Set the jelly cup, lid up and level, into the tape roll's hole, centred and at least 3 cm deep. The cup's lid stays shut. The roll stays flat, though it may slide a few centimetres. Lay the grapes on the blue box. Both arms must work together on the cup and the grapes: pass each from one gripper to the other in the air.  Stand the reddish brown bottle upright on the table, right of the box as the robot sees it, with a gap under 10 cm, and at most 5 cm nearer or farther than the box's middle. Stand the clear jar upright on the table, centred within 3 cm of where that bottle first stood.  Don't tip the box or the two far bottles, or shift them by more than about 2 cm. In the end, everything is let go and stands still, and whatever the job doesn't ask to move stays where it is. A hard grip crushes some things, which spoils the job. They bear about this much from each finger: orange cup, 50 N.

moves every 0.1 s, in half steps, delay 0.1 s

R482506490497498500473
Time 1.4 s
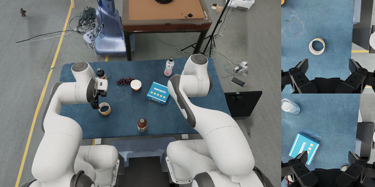C562 R561719362501600504504504400085e565637241 L435724352500600496503496400085e440636237

R465512482492496500473
R432524464494496500477
R413530457499494499486
R399538446501492499500
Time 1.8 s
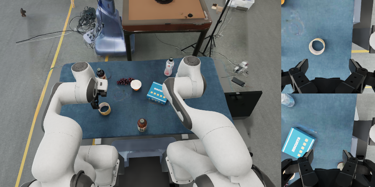C562 R551722357501600500508499400060e566637240 L435724352500600496503496400085e440636237

R399536446501492501500
R399536448500492503500
R399536448501492501500
R395538447501492501500
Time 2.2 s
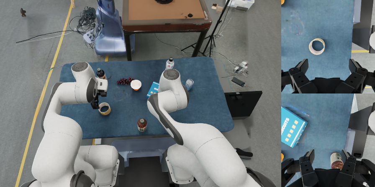C562 R530730345501600500515500401058e569640235 L435724352500600496503496400085e440636237

R395538447501494501500
R402536451500494500500
R408534457500494500500
R432524469499496501500
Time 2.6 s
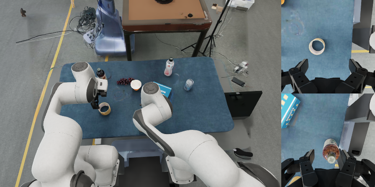C562 R506738333501600501521500402058e571639238 L435724352500600496503496400085e440636237

R453516479499496501500
R482506493
R491502497
hold
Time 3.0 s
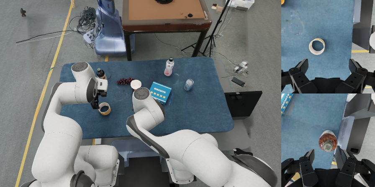C562 R501740330500600500523500403058e570637241 L435724352500600496503496400085e440636237

hold
R497524500
R497548500
R496562499
R494556500
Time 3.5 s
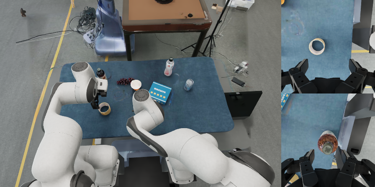C562 R501748330500600500523500403058e568635244 L435724352500600496503496400085e440636237

R494532500500500500460
R497518500500500500460
R499504501500500500460
R500500500500500500460
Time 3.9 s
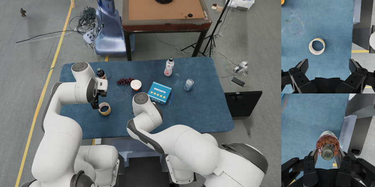C562 R500753330500600500523500403034e566633248 L435724352500600496503496400085e440636237

R500502500500500500466
R500502500500500500474
R500502500500500500474
R500480500500500500474
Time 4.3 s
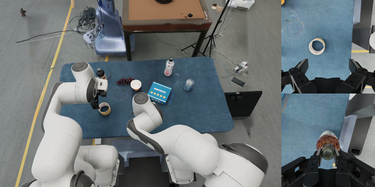C562 R500753330500600500523500403026e567634247 L435724352500600496503496400085e440636237

R500458500
R520424520500496500490
R538408538501490499490
R568428565500486500490
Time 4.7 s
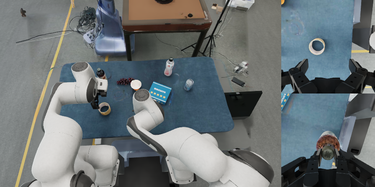C562 R502743332500600500525500403026e569635244 L435724352500600496503496400085e440636237

R581452577500482500490
R590466586500480500490
R587460586500480500490
R583462584500480500490
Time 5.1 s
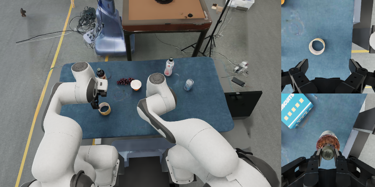C562 R520733348500600501538501407026e569635244 L435724352500600496503496400085e440636237

R585472584499480499490
R588486584499480499490
R587492588500480500490
R588500590500480500490
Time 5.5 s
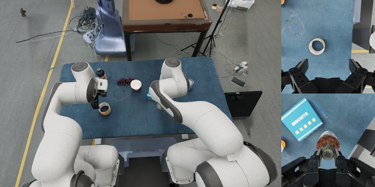C562 R540729368500600500553500415026e567631257 L435724352500600496503496400085e440636237

R588508587500478500490
R586518587500478500490
R586522587501480499490
R584528586501480499490
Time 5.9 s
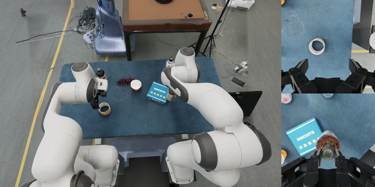C562 R557733383500600500564500423026e567629272 L435724352500600496503496400085e440636237

R586528587500480500490
R567542569500486500490
R547556549500490500490
R516556521501494501490
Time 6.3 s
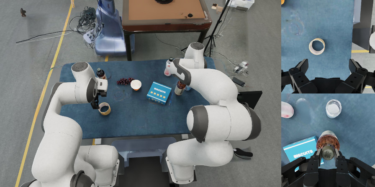C562 R574744399501600499574499433026e566629291 L435724352500600496503496400085e440636237

R503544508
R500514503
hold
R500492503
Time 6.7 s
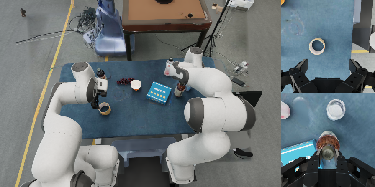C562 R574751400500600500574500433026e565630297 L435724352500600496503496400085e440636237

R499492501
R500494500
R499492501
R499492501
R500492500
R500494500
R500494500
R501494501
R500492503
R500492503
R501500501
R500510500
R500512503
R501508504
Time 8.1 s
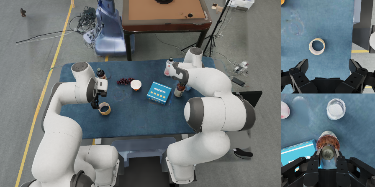C562 R574753400500600500574500433026e565631297 L435724352500600496503496400085e440636237

hold
R500502503
R501500501500500500532
R501498501500500500532
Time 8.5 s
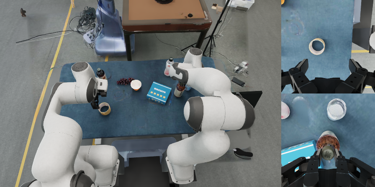C562 R574753400500600500574500433026e565631298 L435724352500600496503496400085e440636237

R501498501500500500532
R501498501500500500523
R500500500500500500514
hold
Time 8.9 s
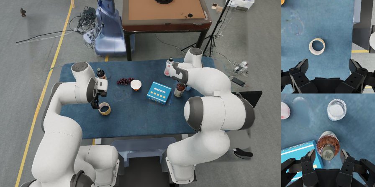C562 R574753400500600500574500433056e565631298 L435724352500600496503496400085e440636237

hold
hold
R500480500
R500458500
R520450511496498501500
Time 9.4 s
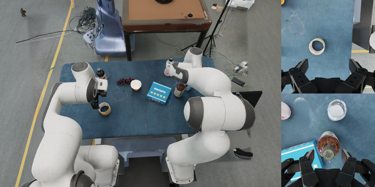C562 R574751401500600501574501433058e566631298 L435724352500600496503496400085e440636237

R540460525494496503500
R564520546492494506527
R571568556490492507527
R573588557489492509524
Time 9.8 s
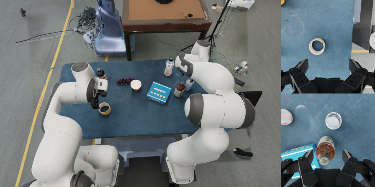C562 R586751408496600495577500436070e567634305 L435724352500600496503496400085e440636237

R567572557492492509515
R544538541494494506505
R528526525496496504500
R507512510
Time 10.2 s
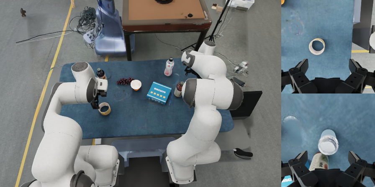C562 R597763416493599490580500440085e569642322 L435724352500600496503496400085e440636237

R503502503
hold
hold
hold
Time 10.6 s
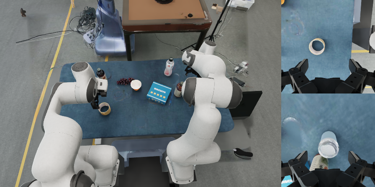C562 R597763417492599490580500440085e569643324 L435724352500600496503496400085e440636237

hold
R499518499
R497538494
R496566493
R494578494
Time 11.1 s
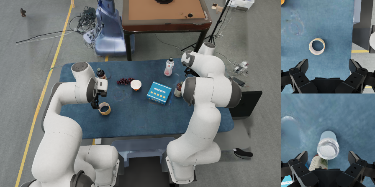C562 R596770415492599489580500440085e569645326 L435724352500600496503496400085e440636237

R496564496
R497548497
R499524499501500499460
R499514501501500499460
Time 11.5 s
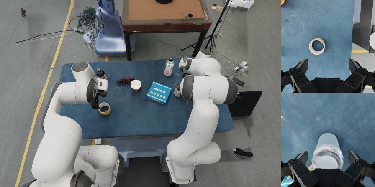C562 R596781414492599489580500440081e570648330 L435724352500600496503496400085e440636237

R499506501500500500460
R501504501500500500460
R501502501500500500460
R500502503500500500460
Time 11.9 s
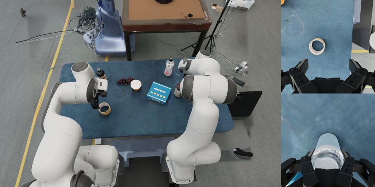C562 R595781414492599490580500440052e570648331 L435724352500600496503496400085e440636237

R500502503500500500460
R500502503500500500460
R500480503500500500460
R499460501
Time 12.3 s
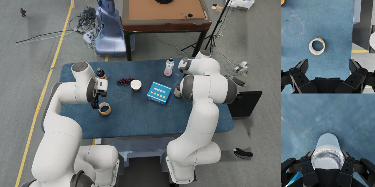C562 R595781415492599490580500440051e569647330 L435724352500600496503496400085e440636237

R475430509500498500490
R452418515
R414440530499494499490
R397466539499490499490
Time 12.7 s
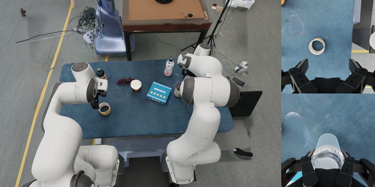C562 R585765418492599490582501442051e567644326 L435724352500600496503496400085e440636237

R391482542499492499490
R396478543500492500490
R397472539500492500490
R394474536499492499490
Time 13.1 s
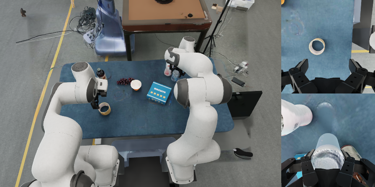C562 R561761427492599490585501448051e560645327 L435724352500600496503496400085e440636237

R388480516500488497490
R388482502500486497490
R397488465499486499490
R405492443499484499490
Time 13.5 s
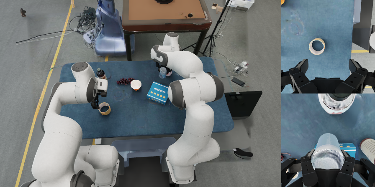C562 R536757427494599488590500457051e555644325 L435724352500600496503496400085e440636237

R426500413501484499490
R441506400503484500490
R460512387503484500490
R467514389503484500490
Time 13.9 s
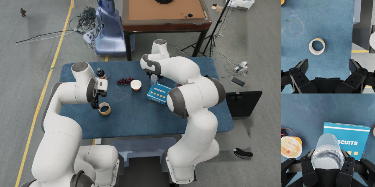C562 R523758410495599487595500468051e553639316 L435724352500600496503496400085e440636237

R469514386501484499490
R468516384501484499490
R468514387503486500490
R468514387503486500490
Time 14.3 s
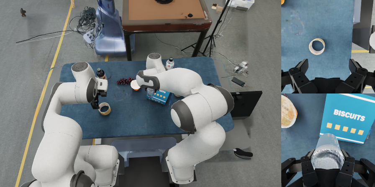C562 R515761382498599487598500481051e554632300 L435724352500600496503496400085e440636237

R468514384501486501490
R467514386501486501490
R467514386501484501490
R467514386501484501490
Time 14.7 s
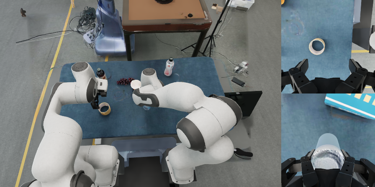C562 R508764358499599487600500493051e556629286 L435724352500600496503496400085e440636237

R465514384501486501490
R467516386501486501490
R472536411501490501490
R480556438501494501490
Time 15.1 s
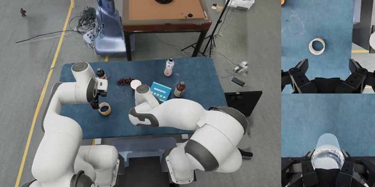C562 R501768334500599487600500504051e557628278 L435724352500600496503496400085e440636237

R493562476
R496552493
R497522506
R499504501
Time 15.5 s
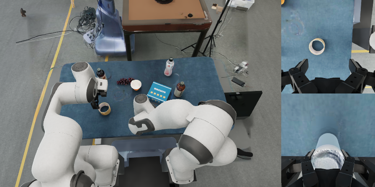C562 R500779331500599487600500505051e553629283 L435724352500600496503496400085e440636237

R499496501
hold
hold
hold
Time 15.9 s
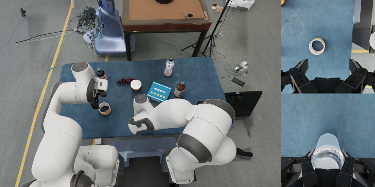C562 R500779331500599487600501505051e552629284 L435724352500600496503496400085e440636237

R500508500
R500516500
R500516500
R499512501
R499504501
R499504501
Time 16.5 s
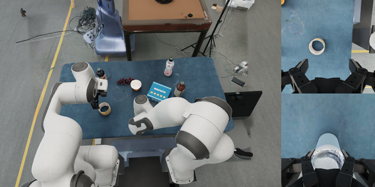C562 R500781331500599487600501505051e551629286 L435724352500600496503496400085e440636237

R500504503500500500529
R500500503500500500529
R500500503500498500529
R500500500500498500521
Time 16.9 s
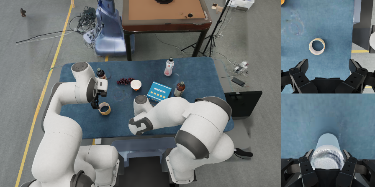C562 R500781331500599487600501505064e551629286 L435724352500600496503496400085e440636237

R500502500501500499511
hold
hold
hold
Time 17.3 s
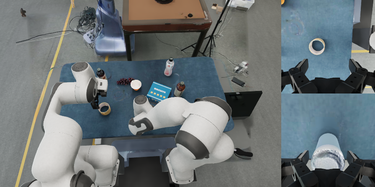C562 R500781331500599487600500505080e551629286 L435724352500600496503496400085e440636237

hold
R501482504
R500460506
R500420511
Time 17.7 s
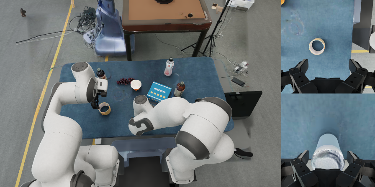C562 R500778332500599488600500505080e554629282 L435724352500600496503496400085e440636237

R499396516
R485426547517510500505
R469472574537518500505
R467520574541518498500
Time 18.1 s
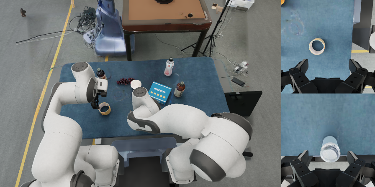C562 R496762342499600502600501498085e559628273 L435724352500600496503496400085e440636237

R471530561534516497500
R478522557527514496500
R478516548524512496500
R480514540520510497500
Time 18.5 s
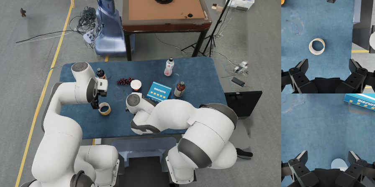C562 R492767352502598521599500489085e552629281 L435724352500600496503496400085e440636237

R485514538520508497500
R486514540520506497500
R486514543521506496500
R488516547524506496500
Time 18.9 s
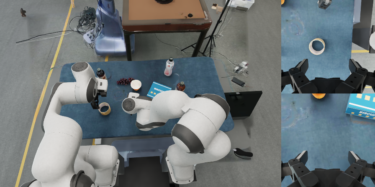C562 R488770360506594534599500483085e549631292 L435724352500600496503496400085e440636237

R486518551527506496500
R486522565532504493500
R488524575537502491500
R491528586541496493500
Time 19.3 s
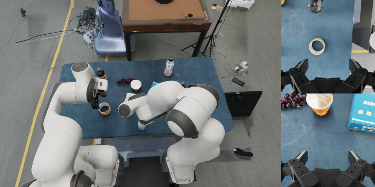C562 R486775374512582556598499480085e545636306 L435724352500600496503496400085e440636237

R499532592544492493500
R506530590542488494500
R505526583540484497500
R506516559528488500500
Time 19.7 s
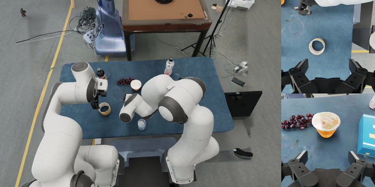C562 R487781392509561579599500489085e540643319 L435724352500600496503496400085e440636237

R506510540518492498500
R499500516508496497500
R497496506
hold
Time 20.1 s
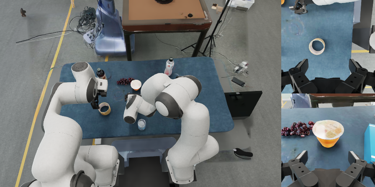C562 R487783397506555583600500493085e539647323 L435724352500600496503496400085e440636237

R503498503
R503498503
hold
hold
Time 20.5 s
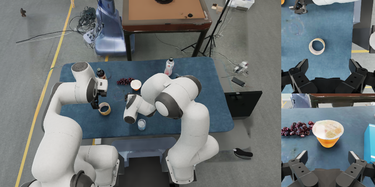C562 R488783397507555584600500492085e539648324 L435724352500600496503496400085e440636237

hold
R503506520501494501500
R505516538501490501500
R508532564499490501500
R505540578497492500500
R498532568
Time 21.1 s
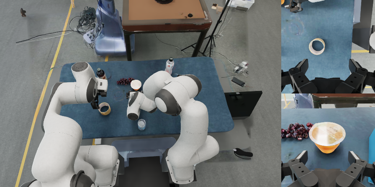C562 R489788409502554584600500498085e540651329 L435724352500600496503496400085e440636237

R496526550
R496514524500498500460
R497508514500498500460
R500502506500500500460
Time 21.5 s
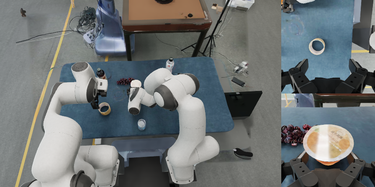C562 R489791415501554584600500499071e540656334 L435724352500600496503496400085e440636237

R497500503500500500460
R497502500500500500460
R500504500500500500460
R500504500500500500460
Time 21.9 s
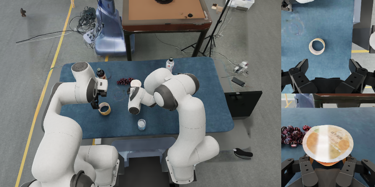C562 R489791416501554584600500499058e540657334 L435724352500600496503496400085e440636237

R500504500500500500460
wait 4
R500484497 L504508507504506490500
R500464497 L510516515507512482500
R487438473500490500490 L519532527504524465500
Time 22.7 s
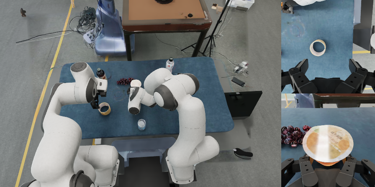C562 R488789416501554584600500499058e540654332 L436725354506600499498499400085e437635240

R476420451500482500490 L526542537497532455500
R463436415500474500490 L527548546490534448500
R455456403500470500490 L527546549488538446500
R451468396501468501490 L531542548484538448500
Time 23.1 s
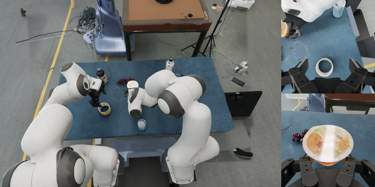C562 R480778400486555582598500518058e542644321 L442735361540591487471499404085e432631261

R453462400501468501490 L527540546480538449500
R455458403501468501490 L527540549476538451500
R454460401501468501490 L526542551473538451500
R457464410503470500490 L524538546471536455500
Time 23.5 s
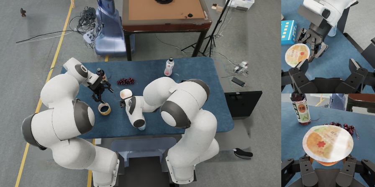C562 R469771378466555576591500541057e542638310 L448745369562566458445499417085e435635299

R461468417501474501490 L522534544470534462500
R476474445501482501490 L512520534479526473500
R484482465501488501490 L506512525484516482500
R496490487 L501498510494506492500
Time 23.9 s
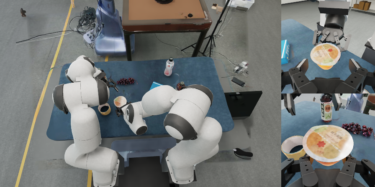C562 R463767365455554570584500554057e543634301 L452751375564543436430499429085e439649326

R499492496 L499496504
R503492503
R503492503
R503494503
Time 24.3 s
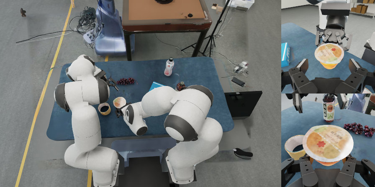C562 R462767364454555570584501554057e543634300 L452750376564542436429500429085e439652329

R501494501
R501494501
R503494500
R503494500
R501494501
R501492501
R501492501
R501492501
R501492501 L507508493
R501492501 L515518484
R503496500 L528526472
L535528467
L531520471
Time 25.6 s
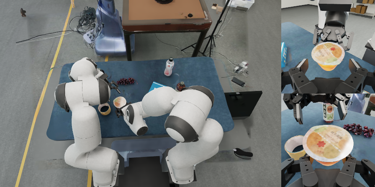C562 R463766365454554570584501555057e543634300 L457755371563542435429499430085e440650328

L521512479
L510504490
L507502496
L506502497500500500460
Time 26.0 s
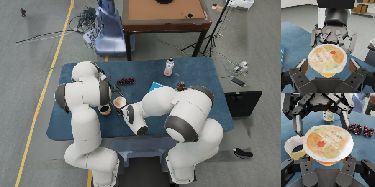C562 R463766365454554570584501555057e543634300 L460757368564543436429500430085e441649326

L506502497500500500460
L503502497500500500460
R497496503 L503500494499500499460
R497496503 L503502494499500499460
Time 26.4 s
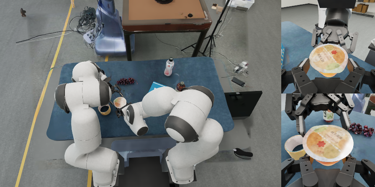C562 R463767364454554570584501555057e543634300 L460757368564543436429500429078e441649326

R497496503 L503502494499500499460
R497496503 L503502494
R497496503 L503502494
R497496503 L503502494
R497498503 L503502494
R497498503 L503502494
L503502494
L503502494
L503502494
L504504493
L504504493
L504504493
L504504493
L504504493
R499498501500500500528 L504504493
R500498500500500500528 L504504493
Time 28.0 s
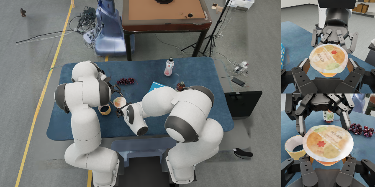C562 R463766364454554570584500555057e544634299 L460757368564543436429500429078e441649326

R510498484500500500528 L504504493
R521502467500500500520 L503504497
R543500439491506494511 L483498503500498500490
R555496427486512492500 L466494506500496500490
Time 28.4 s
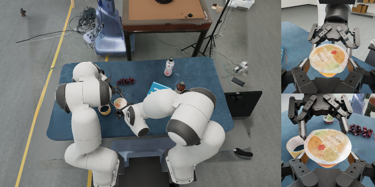C562 R465765361454554571584500554084e545632295 L460758367564542436429500429078e441649326

R545478443480518489500 L431492505501492501490
R538476462477522486500 L411492502501490501490
R527486476479518487500 L394490502501488501490
R522492480482512490500 L393490504501488501490
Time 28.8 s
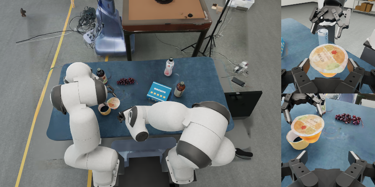C562 R473759352469567567591500542085e550629280 L442757367568545442435499424078e435649326

R517504486490506496500 L407508506501490501490
R511508491494502497500 L422524505500492500490
R507512493 L459536502
R506514491 L486534503
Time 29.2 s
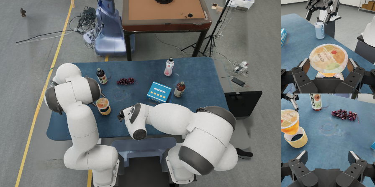C562 R474757351472569566592500539085e552629276 L427761367571546446440499420078e429652328

R506512491 L504514504
R506512491 L503498506
R506512491 L496492504
R506512491 L497492503
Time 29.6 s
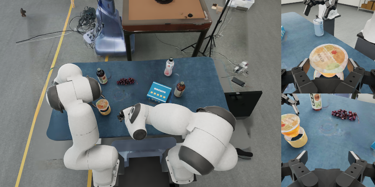C562 R474758351472570566592500539085e552629276 L427764368571546446440499420078e429655331

R506512491 L499494501
R504508496 L499494501
R501504499 L499494501
L499494501
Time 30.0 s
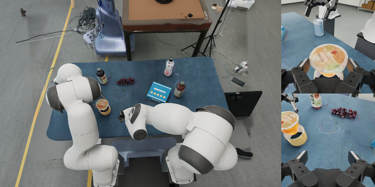C562 R475759350472570565592500539085e552629277 L427764368571545446440499420078e429654331

L499496501
hold
hold
hold
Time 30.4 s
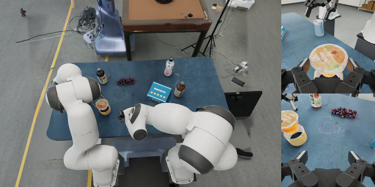C562 R475759350472571565592500539085e552629277 L426764368571545446440499420078e428655331

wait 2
L496514504
L490530507
L493554507
L500564503
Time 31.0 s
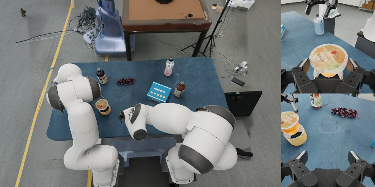C562 R475759350472571565592500539085e552629277 L425769369571545446440499420078e428658333

L501554501
L499538501
L497524503
L500520500
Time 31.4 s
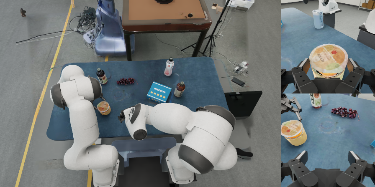C562 R475759350472571565592500539085e552629277 L425778369571545446440499420078e427663337

L501518501
L501512501
L500510500
L500510500
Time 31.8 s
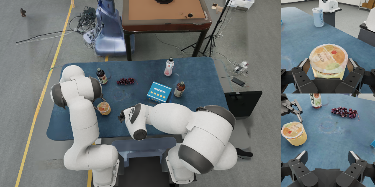C562 R475759350472571565592500539085e552629277 L425780369571545446440499420078e427664338

L500508500500500500514
L499504501500500500507
L499504501500502500507
hold
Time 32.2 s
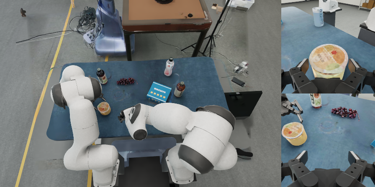C562 R475759350472571565592500539085e552629277 L425780369571545446440499420084e426664338

L499504499
L499504499
L499504499
L499504499
L499504499
L499504499
L499504499
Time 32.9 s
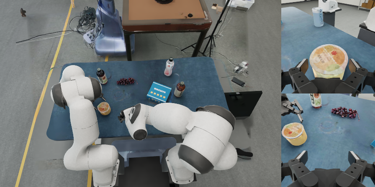C562 R475759350472571565592500539085e552629277 L425780369571545446440499420085e426665338

hold
hold
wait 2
L487492510
L473484521
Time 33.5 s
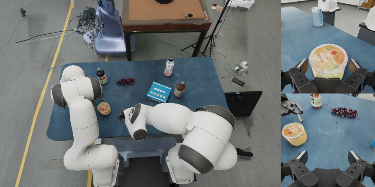C562 R475759350472571565592500539085e552629277 L425780369571545446439499420085e426664338

L482474544506492508493
L499474558511484517493
L550480566520476531495
L583490564523470539500
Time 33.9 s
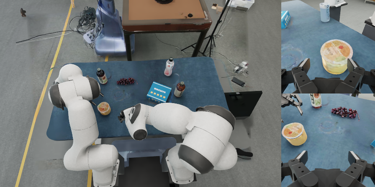C562 R475759350472571565592500539085e552629277 L424776382569558458448499414078e428659334

L598496569522466541500
L585498573519464541500
L563496587513462535500
L560494590509462531500
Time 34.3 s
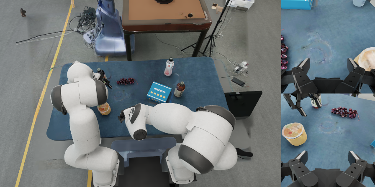C562 R475759350472571565592500539085e552629277 L442775399555582484473500404078e440648324

L550494600506464525500
L543496604503466523500
L532496596500470517500
L523498588500474514500
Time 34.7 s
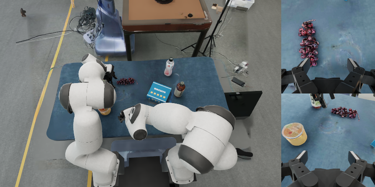C562 R475759350472571565592500539085e552629277 L451774420543590499498500400078e448649325

L515498559499482510500
L510498538499488507500
L503500514499494501500
L500498506
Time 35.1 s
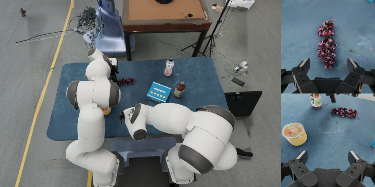C562 R475759350472571565592500539085e552629277 L454773429538592503508500400078e451652328

hold
hold
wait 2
L510520501
L517542503
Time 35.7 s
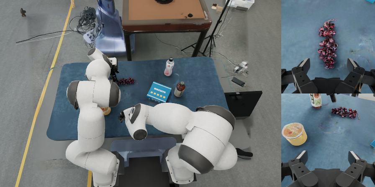C562 R475759350472571565592500539085e552629277 L454774429538592502508499400078e451654330

L528570505501502501500
L533580510
L530564510
L520548508500502500500
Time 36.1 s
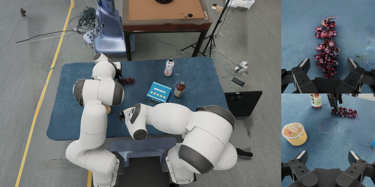C562 R475759350472571565592500539085e552629277 L461790430538593502507499400078e454660334

L509522506500502500460
L504512504501500499460
L501502501501500499460
L503500500500500500460
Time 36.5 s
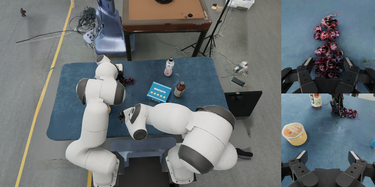C562 R475759350472571565592500539085e552629277 L462793431538592502506500400055e455663337

L501500499500500500460
L501502499500500500460
L501502499500500500460
R517494511500502500491 L501482499500500500460
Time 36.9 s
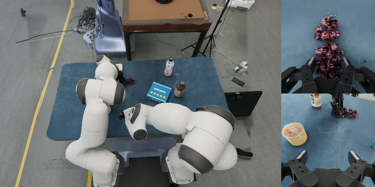C562 R475759350472571565592500539085e552629277 L462792431538592502506500400053e454663336

R534488525499502499491 L501464499
R568476548496504499494 L518438484499516501490
R588468562494506497500 L534428471499530501490
R602464570493506496500 L556444460499546501490
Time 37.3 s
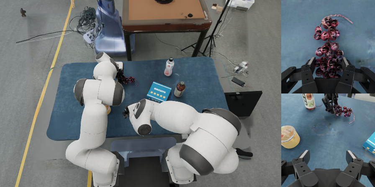C562 R488755359475572564593500536076e555629275 L466782429538592497494500400053e454658333

R600464570491506497500 L565464454500558500490
R594466570493506499500 L570474451499560501490
R591468567494504497500 L570466457500558500490
R564476546496502499500 L569460456500560500490
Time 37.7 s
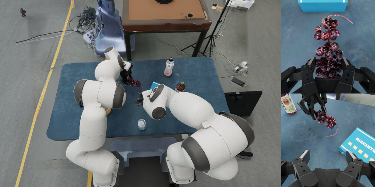C562 R509748374480576562595500531076e558628274 L481775419533592481451500413053e457654329

R541484532496502499500 L565464454499560501490
R513496513 L566466456499558501490
R501500504 L569464456500560500490
R496502499 L559466460500554500490
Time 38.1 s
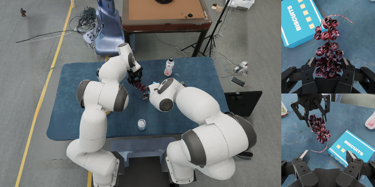C562 R514746378481577561595500530076e559628275 L496767409522592468416500445053e460653326

L551472466500546503490
L532482479500532503490
L523486486500520500490
L506494494500508500490
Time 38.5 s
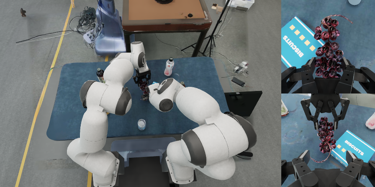C562 R514746378481577561595500530076e559628275 L505763404512592464405500468053e463652324

hold
hold
hold
hold
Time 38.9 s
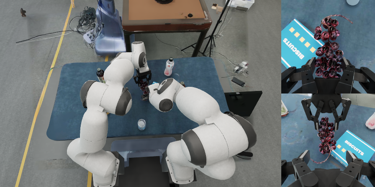C562 R514746378481577561595500530076e559628277 L505763403511592463405499469053e464652324

R496512510
R493522518
R490542530
R489548537500498500500
R486550540
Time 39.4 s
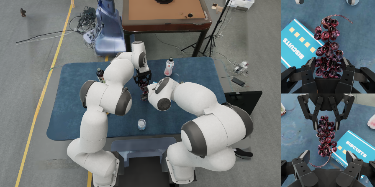C562 R513754383481577561595499530076e558629287 L505763403511592463405499469053e463652324

R485548538500496503500
R490536530
R492526523
R496512513500500500460
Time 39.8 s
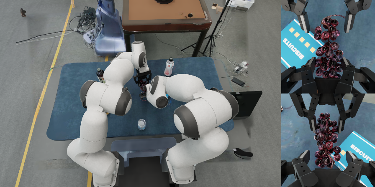C562 R510762389479577560595500532076e555631299 L505763403511592464405499469053e463652324

R499508507500500500460
R499502504500500500460
R499500501500500500460
R500498500500500500460
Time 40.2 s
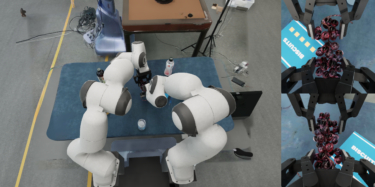C562 R510763390479577560595500532051e554632301 L505763404511593464405499469053e463652324

R503500500500500500460
R503500500500500500460
R503498500500500500460 L501498499499500499525
L500496500499500499525
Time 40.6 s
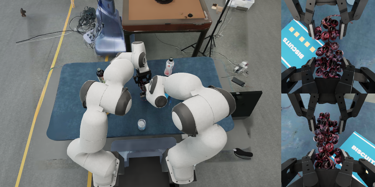C562 R510763390479577560595500532050e554632301 L505763404511593464405499469053e463652324

L500482506499500499525
L497470514500500500518
R518504501500508500490 L492446526501500501509
R535510501500516500490 L488432533
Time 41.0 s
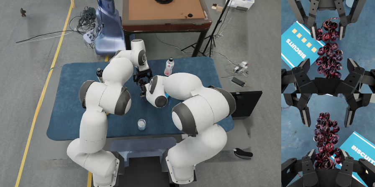C562 R511764390480577560595501530050e555632301 L504756405512592463405500469078e462651323

R571524502501534499490 L488422535
R592530501503546500490 L489426534
R600538498503548497490 L492452526
R591538499501544499490 L494470520
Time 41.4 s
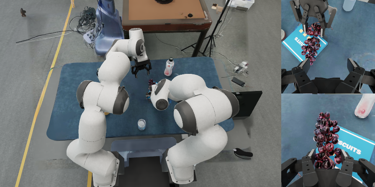C562 R529770391500576564600501500050e556632302 L502740411512592463405500469078e461651324

R550542501501526499490 L497494511
R516548501500508500490 L499502507
R494528503 L499506504
R497506506 L499504504
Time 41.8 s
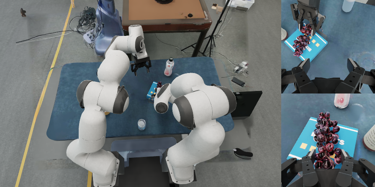C562 R535779391508576564599500488050e556634306 L502739412512592463405499469078e460652324

R499492501 L499504507
R500496497 L499504507
L499504507
L500504506
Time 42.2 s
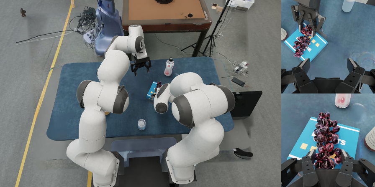C562 R535778391508576564599500488050e555634307 L502739412512592463405499469078e460652325

L500504506
L499502504
L499502504
L500502503
hold
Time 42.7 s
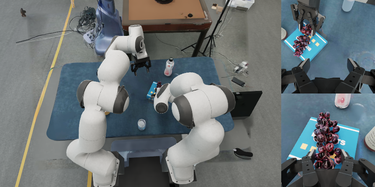C562 R535778391508576564599500488050e556634307 L502739412511592463405499469078e460652325

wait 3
R500506500
R500514500
R499516501
R497514503
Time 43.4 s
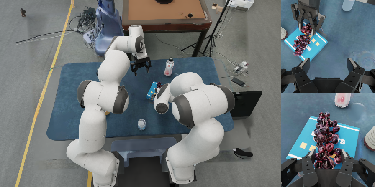C562 R536780390508576564599500488050e555634308 L502740412511592463405499469078e460652325

R497508503
R499506501
R499504501500500500527
R499502501500500500527
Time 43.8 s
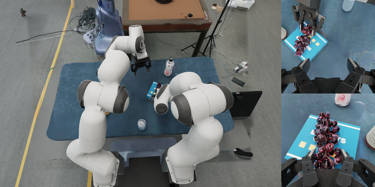C562 R536781391507576564599500488050e555635309 L502740412511592463405499469078e460652325

R499500501500500500527
R499500501500500500520
R499500501500500500511
R499502499
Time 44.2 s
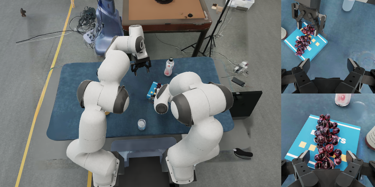C562 R536781391507576564599500488078e555635309 L502740412511592463405499469078e460652325

R499502499
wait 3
R499488490
R497476480
R497444472
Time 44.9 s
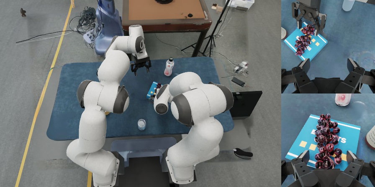C562 R535779389507576564599500488078e556633304 L502740413511592463405499469078e460652325

R497422469
R498412482
R503416491
R504442499
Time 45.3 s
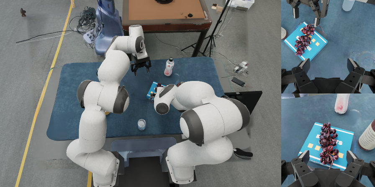C562 R534761385507576565599501488078e561629289 L502740413511592463405499469078e460652325

R503462497
R501488496
hold
hold
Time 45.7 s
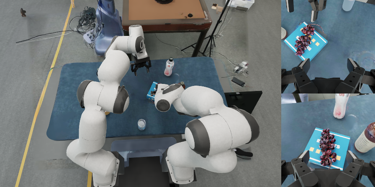C562 R535756385507576564599500488078e563628282 L502740413511592463405499469078e460652325

hold
hold
hold
hold
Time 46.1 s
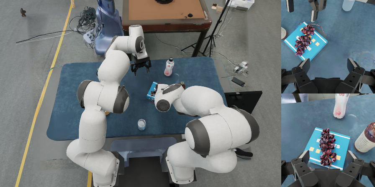C562 R535756385507576564599500488078e563628282 L502740413511592463405499469078e460652325

hold
hold
hold
hold
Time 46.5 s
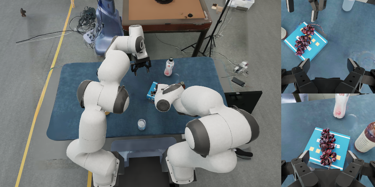C562 R535757385507576564599500488078e563628282 L502740413511592463405499469078e460652325

hold
hold
hold
hold
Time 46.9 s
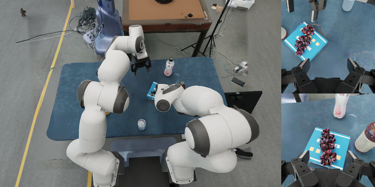C562 R535757385507576564599500488078e563628282 L502740413511592463405499469078e460652325

done
